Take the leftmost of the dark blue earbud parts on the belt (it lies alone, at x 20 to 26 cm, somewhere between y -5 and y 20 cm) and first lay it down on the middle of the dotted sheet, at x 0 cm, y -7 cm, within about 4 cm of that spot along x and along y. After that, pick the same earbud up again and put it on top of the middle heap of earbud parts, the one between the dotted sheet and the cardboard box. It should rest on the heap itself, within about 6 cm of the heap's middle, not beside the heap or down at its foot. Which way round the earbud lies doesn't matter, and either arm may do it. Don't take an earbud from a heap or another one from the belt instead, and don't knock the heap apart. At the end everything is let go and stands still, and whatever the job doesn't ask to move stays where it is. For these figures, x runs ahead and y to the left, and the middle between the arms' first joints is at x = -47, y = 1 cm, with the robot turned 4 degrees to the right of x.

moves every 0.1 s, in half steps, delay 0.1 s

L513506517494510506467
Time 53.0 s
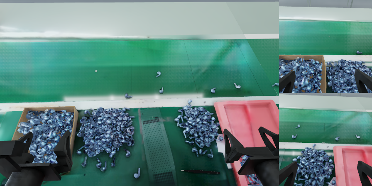C559 R570600282497537593600497505089e571589123 L447597278498534594600498503089e457590121

R496502500 L524510537487520511467
R498502500 L532510552483528515481
L529504559485528517500
L529506561485528517500
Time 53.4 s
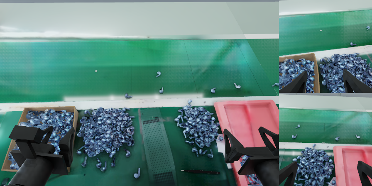C559 R570600282497537593600497505089e571589123 L453601283508544590599505488055e449592127

L531510560483530517500
L529510559483530517500
L525508561485528519500
L523508561485528519500
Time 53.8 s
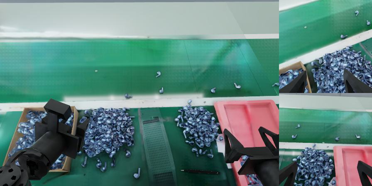C559 R570600282497537593600497505089e571589123 L461605293521557579593512466055e433594144

L525508561483528517500
L521508561483528517500
L523508563483528519500
L525510565483530519500e440466629
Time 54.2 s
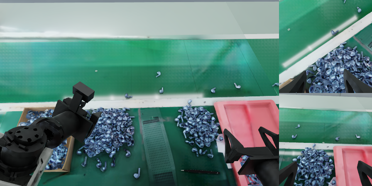C559 R570600282497537593600497505089e571589123 L468610301530569566583516446055e420592164

L527512567481530519500e447458636
L527514571481532521500e453450646
L528516575479534523500e461442654
L530520578477538525500e470434663
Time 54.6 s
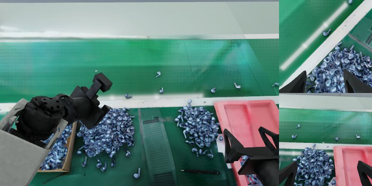C559 R570600282497537593600497505089e571589123 L475615309533580550569516429055e412586184

L532524582475540525500e482428671
L534528586473544527500e495420678
L536532590471546529500e511414685
L536536592470550531500e529410690
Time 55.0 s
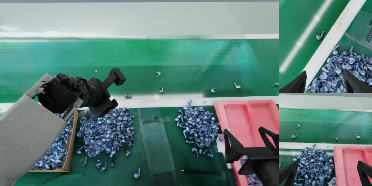C559 R570600282497537593600497505089e571589123 L480621315533587535555512418055e410580201

L536540594468550533500e545408688
L526528583475542529500e544422658
L528528577475540527500e557426649
L525526569477538525500e562432631
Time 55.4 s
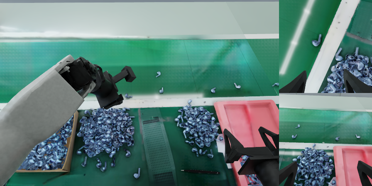C559 R570600282497537593600497505089e571589123 L483627321530593522541508409055e412573215

L519520563481532521500e563442611
L515510555487524517500e556454587
L514500541494514510500e543472554
L513496527500506502500
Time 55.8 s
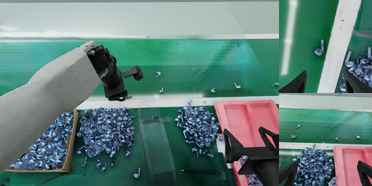C559 R570600282497537593600497505089e571589123 L486633329520598506524501403055e421566231

L513500513500504500500
L504514504
L508512506498504502500
L508506510
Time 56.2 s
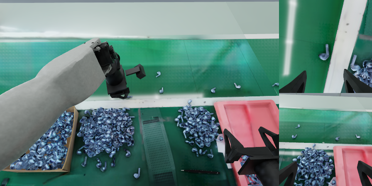C559 R570600282497537593600497505089e571589123 L486636330520598505523500403055e424565233

L512500509
L512494507
L508490508
L506490508
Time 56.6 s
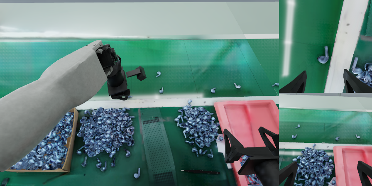C559 R570600282497537593600497505089e571589123 L487637330520598504522499402055e425566234

L506490508
L506492506
L504496502
hold
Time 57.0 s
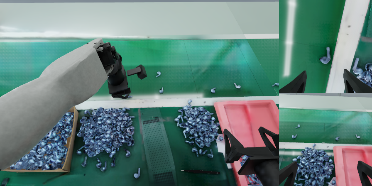C559 R570600282497537593600497505089e571589123 L487636331520598505521500402055e426565234

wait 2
L502506500
L506510502
L508508502
L510508502
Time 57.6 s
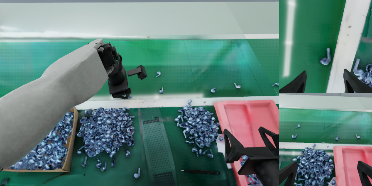C559 R570600282497537593600497505089e571589123 L488637331520598504521500402055e427565234

L510510502
L506510500
L508510500
L508514502
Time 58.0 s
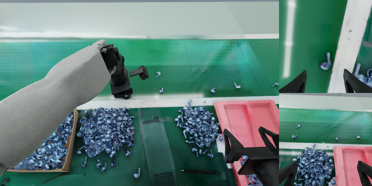C559 R570600282497537593600497505089e571589123 L489638332520598504521500402055e428566235

L506512502
L506512500
L506512500
L504510500
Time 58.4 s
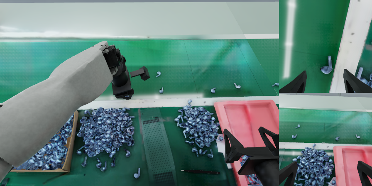C559 R570600282497537593600497505089e571589123 L490640332520598505521500402055e430566235

L506512500
L504516500
L504514498
L504512498
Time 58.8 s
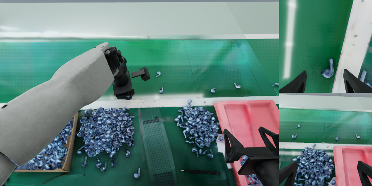C559 R570600282497537593600497505089e571589123 L491642333520598505521500402055e432566235

L504512498
L504514498
L504514498
L500514498
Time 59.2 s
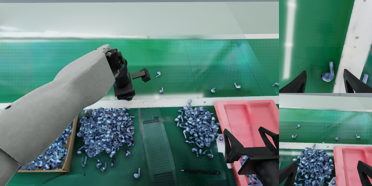C559 R570600282497537593600497505089e571589123 L491643333520598505521500402055e433567235

L498514498
L496514498
L496514498
L496516496e510510492
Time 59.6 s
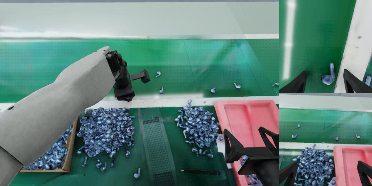C559 R570600282497537593600497505089e571589123 L491645333520598505521500402056e433567235

L500500500
L500500500
hold
hold
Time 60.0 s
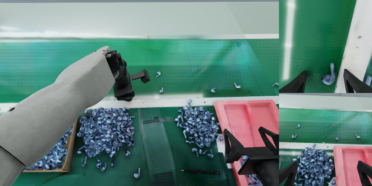C559 R570600282497537593600497505089e571589123 L491645333521598504521500402056e434568235

L496504494500500500495
L495504488500502500495
L496502492500500500491
L494504494500500500491
L496502498500500500491
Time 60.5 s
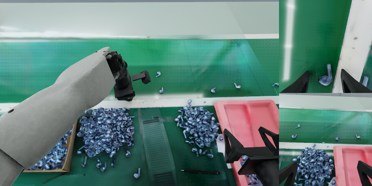C559 R570600282497537593600497505089e571589123 L491645332521598504520500402045e433568234

L496502500500500500491
L498502500500498500491
L498502500500498500491
L500502498500500500491
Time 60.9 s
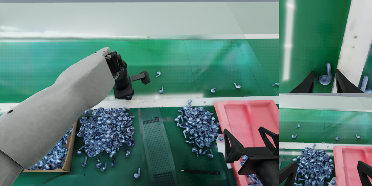C559 R570600282497537593600497505089e571589123 L491645331521598504520500402029e433568234

L498502500500500500491
L498500500500500500491
L500500500500500500491
L500500500500500500491
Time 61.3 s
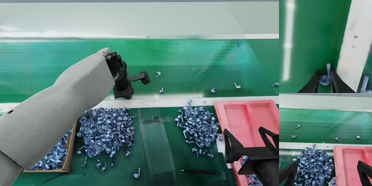C559 R570600282497537593600497505089e571589123 L491645332521598504520500402018e433568234

L500500500500500500495
L500500500500500500495
L500500500500500500495
L500500500500500500505
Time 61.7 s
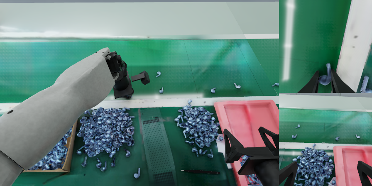C559 R570600282497537593600497505089e571589123 L491645332521598504520500402018e433568234

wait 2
L500482498
L502464496
L511444481
L518438467500502498500
L528456449500506494500
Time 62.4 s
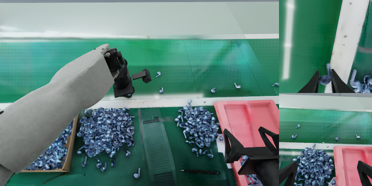C559 R570600282497537593600497505089e571589123 L493638329521598504520500402018e429568232

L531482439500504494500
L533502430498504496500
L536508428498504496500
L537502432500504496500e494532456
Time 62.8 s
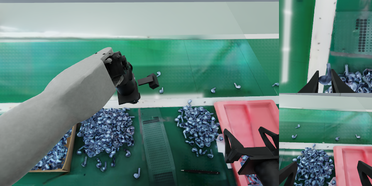C559 R570600282497537593600497505089e571589123 L500633316525597504516500401018e423571226

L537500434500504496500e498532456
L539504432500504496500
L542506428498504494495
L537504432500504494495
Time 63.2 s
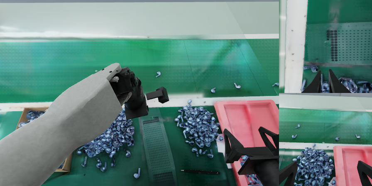C559 R570600282497537593600497505089e571589123 L506633305527596504514500401010e422576219

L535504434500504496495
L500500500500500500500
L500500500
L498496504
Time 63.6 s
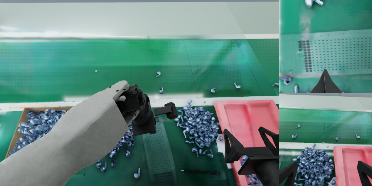C559 R570600282497537593600497505089e571589123 L510635296528596503513499401000e421579214

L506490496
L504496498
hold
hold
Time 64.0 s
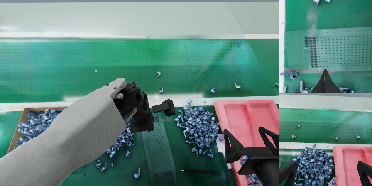C559 R570600282497537593600497505089e571589123 L509633297529596504513501401000e421578215

L498500508500518500538
L495500514500534500538
L489496523502538502526
L486486535506536502507
L486490533504538502500
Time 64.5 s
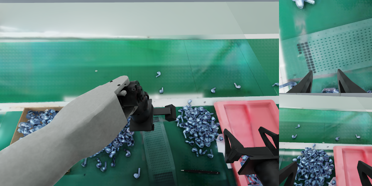C559 R570600282497537593600497505089e571589123 L510635297529596497491500400037e421575220

L489496525502538502500
L489498523502538502500
L491496524504538502500
L495494524504538502500
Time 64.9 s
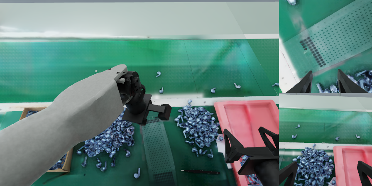C559 R570600282497537593600497505089e571589123 L507635301526596491464501407038e421570226

L495492526502538502500
L493494526502538504500
L495494526504538504500
L495494524504540502500
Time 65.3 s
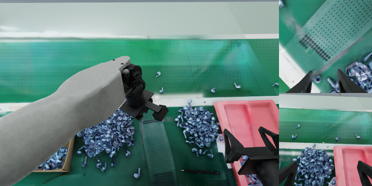C559 R570600282497537593600497505089e571589123 L505635305521597485440501420038e423566232

L495494522502540502500
L493494522502538502500
L493494524502538502500
L495494522502536502500
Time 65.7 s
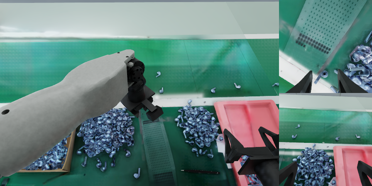C559 R570600282497537593600497505089e571589123 L504635308515597481420501440038e426562237

L495496520502532502500
L497496516502524502500
L497496516502524502500
L495496516502528502500
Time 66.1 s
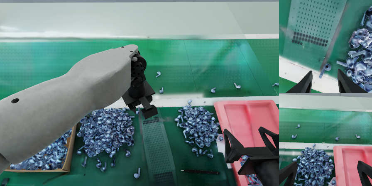C559 R570600282497537593600497505089e571589123 L502635311510597479408501461038e429559241

L495496516502526502500
L500494510502512502500e503480516
L500496506e499484512
L502494506
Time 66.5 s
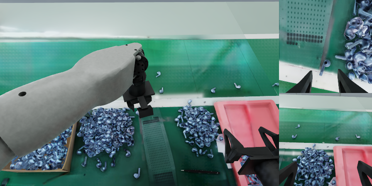C559 R570600282497537593600497505089e571589123 L502636312505598479404499472038e431557243

L502492506
L500496504
L500496504
L502496502
hold
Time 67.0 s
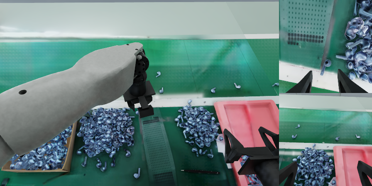C559 R570600282497537593600497505089e571589123 L502635313505598479404499472038e431556244

hold
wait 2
L498512502
L496524502
L494520500
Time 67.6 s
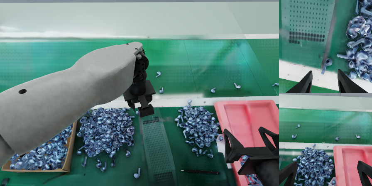C559 R570600282497537593600497505089e571589123 L502636314506598480404500471038e431556244

L498518496
L502520494
L502522492
L500522492
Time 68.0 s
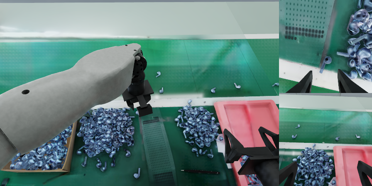C559 R570600282497537593600497505089e571589123 L501638314506598480405500470038e432557244

L498518494
L500516494
L502516494e502496504
L502516494e502496504
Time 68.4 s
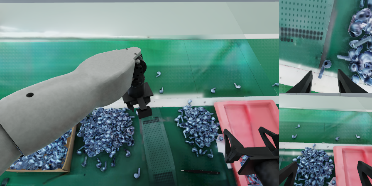C559 R570600282497537593600497505089e571589123 L501641314506598480405500470038e432558244

L498508496
hold
hold
hold
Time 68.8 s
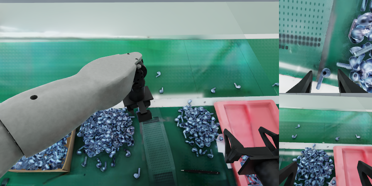C559 R570600282497537593600497505089e571589123 L501643312506598479404499471038e433558244

hold
L500504500500502500495
L502506498500502500495
L502504498500500500491
L502502498500500500491
L500502498498500500491
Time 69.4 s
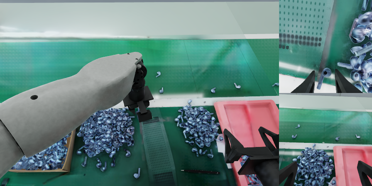C559 R570600282497537593600497505089e571589123 L501644312506598479404500471024e433558244

L500502498498500500491
L500502498500500500491
L500502496500502500492
L498502498500500500494
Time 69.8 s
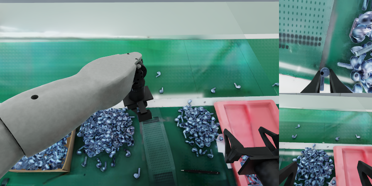C559 R570600282497537593600497505089e571589123 L501644312506598479404500471012e433558244

L500500500500500500495
L500500500500500500495
L500500500500500500495
L500502500500500500506
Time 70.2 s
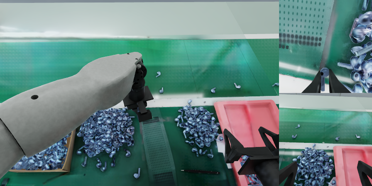C559 R570600282497537593600497505089e571589123 L501644312506598479404500471011e433558244

L500500500
hold
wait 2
L502482498500496500500
L502466494500494500500
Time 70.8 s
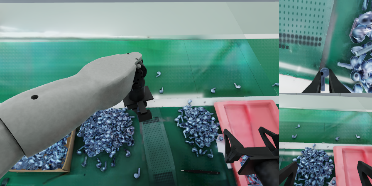C559 R570600282497537593600497505089e571589123 L502643312506598479404499471011e432557244

L508460490498478498500
L502466490498464498500
L503474482498460498500
L505484472498462498500
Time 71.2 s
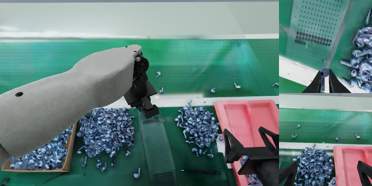C559 R570600282497537593600497505089e571589123 L504635312511597481411502454011e429557243

L512496463496462498500
L516500461496462498500
L516502463496462496500
L516500465496462496500
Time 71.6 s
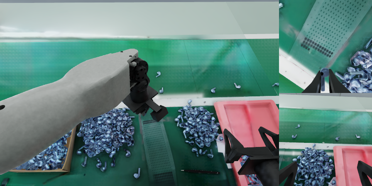C559 R570600282497537593600497505089e571589123 L508633305519597484429502429011e423561237

L514504465496462498500
L516506465498462498500
L518506463498460496500
L518504463496460496500
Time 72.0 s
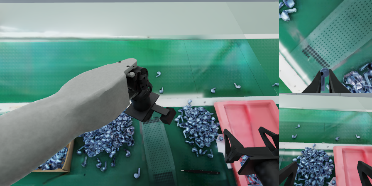C559 R570600282497537593600497505089e571589123 L511632300524596489449502414011e420565232

L516506463496462496500
L518506463496462498500
L518506461496462498500
L518508461496462496500
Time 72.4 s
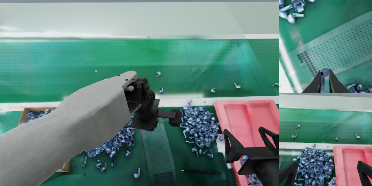C559 R570600282497537593600497505089e571589123 L514632294528596495476502403011e419570225

L518510461496462496500
L516516461496462498500
L518528459496468498500e523548439
L520536459496476496500e529550435
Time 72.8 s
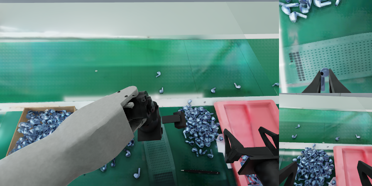C559 R570600282497537593600497505089e571589123 L516634289530595502503501400011e419577216

L522544465496488498500
L518544469
L509528486
L500512504
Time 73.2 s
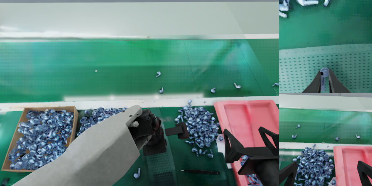C559 R570600282497537593600497505089e571589123 L520642282531595502511498401011e423583208

L500500508502500498529e510508490
L498502504500500500529e508508490
L500502498498498500518
L507506488
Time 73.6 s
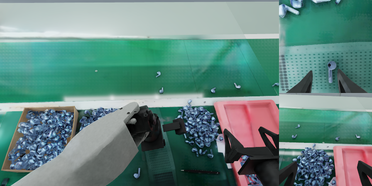C559 R570600282497537593600497505089e571589123 L518641285531595505512501401039e424584207

L504504492
L502502496
hold
L498490498
L492478498
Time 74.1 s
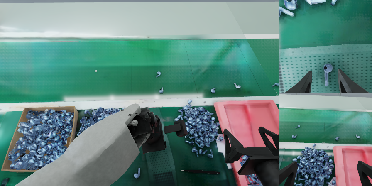C559 R570600282497537593600497505089e571589123 L519642284531595503511500401039e424584207

L486462499
L482452501
L484468505e488498497
L490484510e500502494
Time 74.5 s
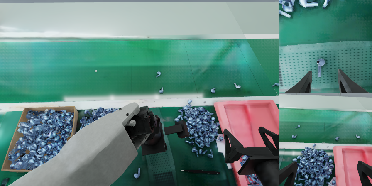C559 R570600282497537593600497505089e571589123 L518636282531595502511498401039e422583207

L496498506
L504506490
L504504492
hold
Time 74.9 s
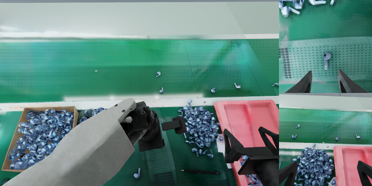C559 R570600282497537593600497505089e571589123 L516634284531595503512500401039e422583207

hold
hold
L508510500
L514520501
L512516501
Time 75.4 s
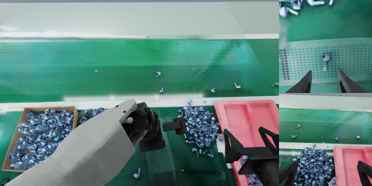C559 R570600282497537593600497505089e571589123 L518635284531595503512500401039e423584206

L510516498e523516483
L508520500e525518481
L510522496
L512520493
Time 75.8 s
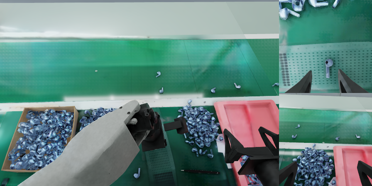C559 R570600282497537593600497505089e571589123 L519638285531595504513500401039e427586205

L506514498
L504512502e519514483
L502514502e523516479
L506518496
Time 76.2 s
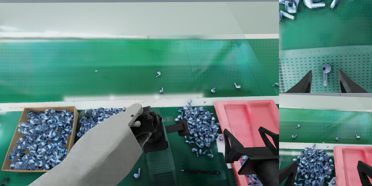C559 R570600282497537593600497505089e571589123 L520640286531595505513501401039e430587203

L506514490
L502506496
hold
hold
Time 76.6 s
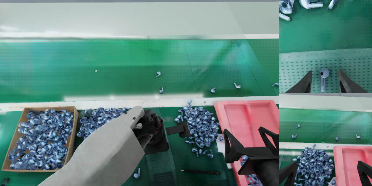C559 R570600282497537593600497505089e571589123 L521642284531595503512499401039e431589201

hold
L500500500500500500495
L500500500500500500495
L500500500500500500491
L500500500500500500491
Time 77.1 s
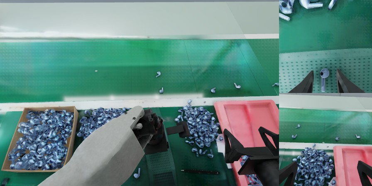C559 R570600282497537593600497505089e571589123 L521642284531595503512499401031e431589201

L500500500500500500491
L500500500500500500491
L500500500500500500491
L500500500500500500491
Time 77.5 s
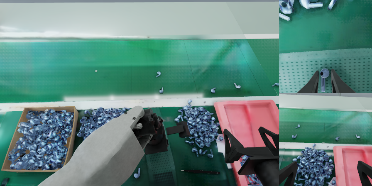C559 R570600282497537593600497505089e571589123 L521642284531595503512499401017e431589201

L500500500500500500493
L500500500502500500495
L500500500500500500495
L500500500500500500495
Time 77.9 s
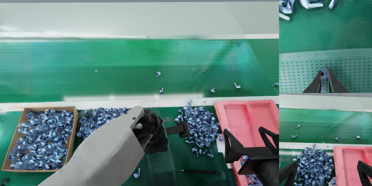C559 R570600282497537593600497505089e571589123 L521642284531595503512499401010e431589201

L500500500500500500495
L500500500500500500506
hold
hold
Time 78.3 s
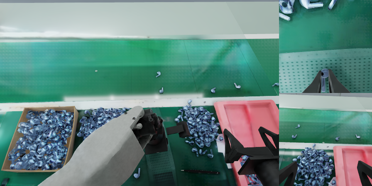C559 R570600282497537593600497505089e571589123 L521642284531595503512500401010e431589201

hold
L500500500500500500514
L500500500500500500514
L500500500500502500509
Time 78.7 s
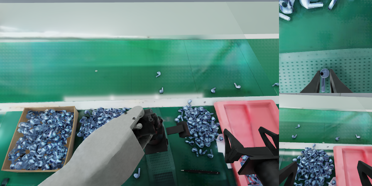C559 R570600282497537593600497505089e571589123 L521642284531595503512500401019e431589201

hold
hold
hold
L500506500
L502510500
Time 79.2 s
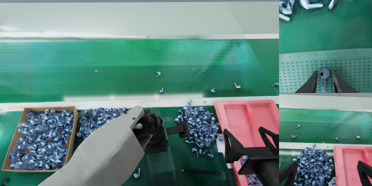C559 R570600282497537593600497505089e571589123 L521642284531595503511500401023e432589201

L502506500500500500495
L504500500500500500495e510506492
L502500500502500500491e508506492
L504500498500500498492
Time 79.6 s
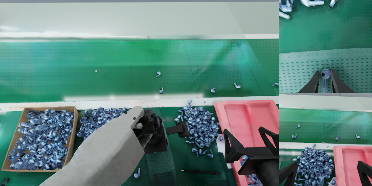C559 R570600282497537593600497505089e571589123 L521643284530595503512500401016e432589201

L504500496500500498493
L502500498500500500495
L500502500500500500495
L500502500500500500495
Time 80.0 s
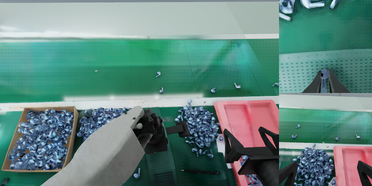C559 R570600282497537593600497505089e571589123 L521643284531595503512500401011e433589201

L500500500500500500506
hold
hold
hold
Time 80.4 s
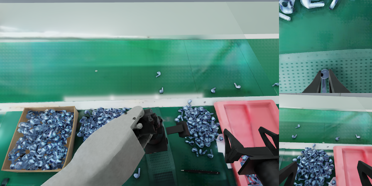C559 R570600282497537593600497505089e571589123 L521643284531595503512500401011e433589201

L500480500
L500458500
L490430504
L473412513e477488511
L447426527e474490503
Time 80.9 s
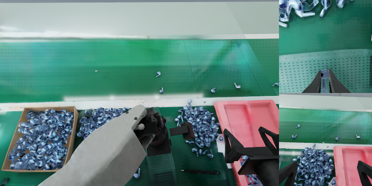C559 R570600282497537593600497505089e571589123 L522635281532595501510497401011e431588201

L435454527
L435480511
L430494509
L427498517e471496483
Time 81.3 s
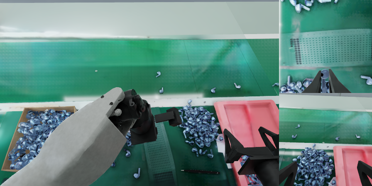C559 R570600282497537593600497505089e571589123 L508626287532595503511500401011e424586202

L427498519e475498481
L429502515
L432506509
L427504511
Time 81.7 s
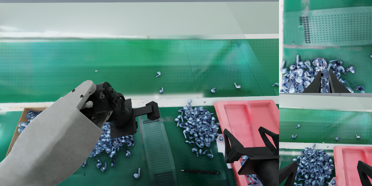C559 R570600282497537593600497505089e571589123 L496625291532595504511500401011e418585200

L431504515
L441504511
L456506508
L464504506
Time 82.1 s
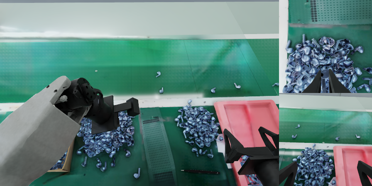C559 R570600282497537593600497505089e571589123 L483625294531595504512500401011e413583198

L472504505
L478504505
L482504505
L482504503
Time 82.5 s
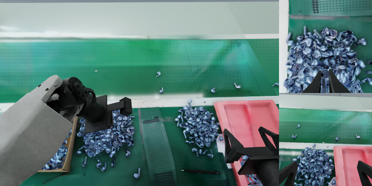C559 R570600282497537593600497505089e571589123 L479626294531595503511500401011e411582197

L482504503
L482504503
L482504505
L488502503
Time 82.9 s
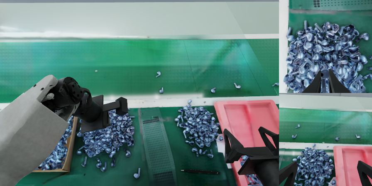C559 R570600282497537593600497505089e571589123 L476627295532595503511500401011e410581197

L494500502
hold
hold
L500506502
L498512502
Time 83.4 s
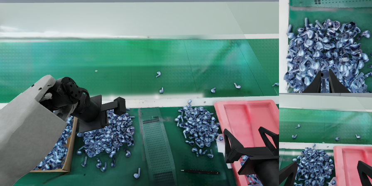C559 R570600282497537593600497505089e571589123 L475627295531595503511500401011e409581197

L500512500
L500512498
L500512500
L500514502
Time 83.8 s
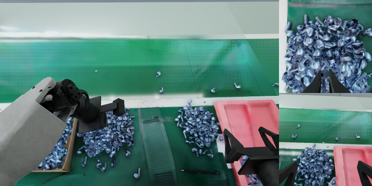C559 R570600282497537593600497505089e571589123 L474630295531595503512500401011e409582196

L502514500
L502512500
L504512500
L502514500
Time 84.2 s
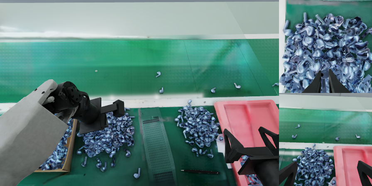C559 R570600282497537593600497505089e571589123 L474632295531595504512500401011e410582196

L502516500
L502518498
L500500500
L500500500
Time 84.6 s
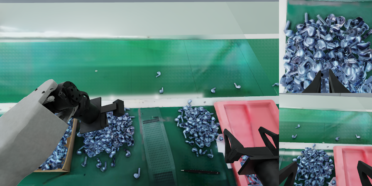C559 R570600282497537593600497505089e571589123 L474632296532595504512500401011e410582196

hold
hold
L500502500500500500514
L500502500500500500513
L500502500500500500508
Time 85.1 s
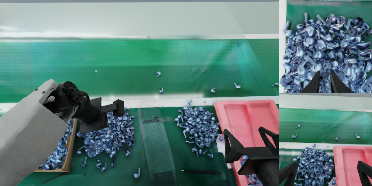C559 R570600282497537593600497505089e571589123 L474633296532595503511500401023e410582196

hold
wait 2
L498486500
L496472500
L492446498
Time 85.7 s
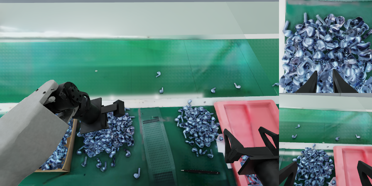C559 R570600282497537593600497505089e571589123 L475632295532595503511499401023e409582196

L486426499
L480418505502500500537
L482416509502500500537
L492450506502500500523e471476517
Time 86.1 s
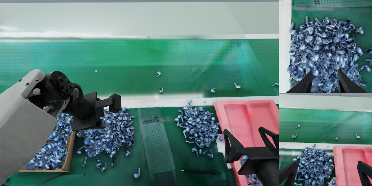C559 R570600282497537593600497505089e571589123 L472618295532595502511499401056e406579197

L498480502e482484509
hold
hold
hold
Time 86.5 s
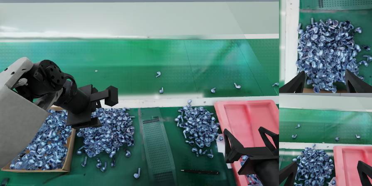C559 R570600282497537593600497505089e571589123 L472614296532595504511500401060e403576199

hold
hold
hold
hold
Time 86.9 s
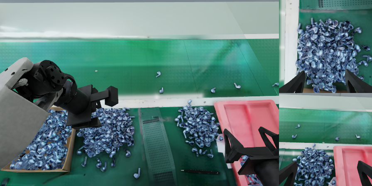C559 R570600282497537593600497505089e571589123 L472615296532595504511500401060e403576199

hold
hold
hold
hold
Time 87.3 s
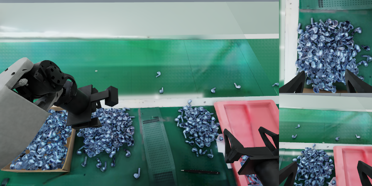C559 R570600282497537593600497505089e571589123 L472615296532595504511500401060e403576199

hold
hold
hold
hold
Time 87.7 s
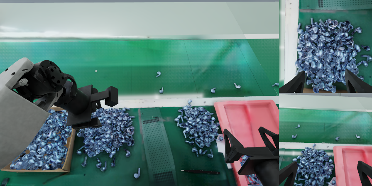C559 R570600282497537593600497505089e571589123 L472615295532595504511500401060e403576199

done
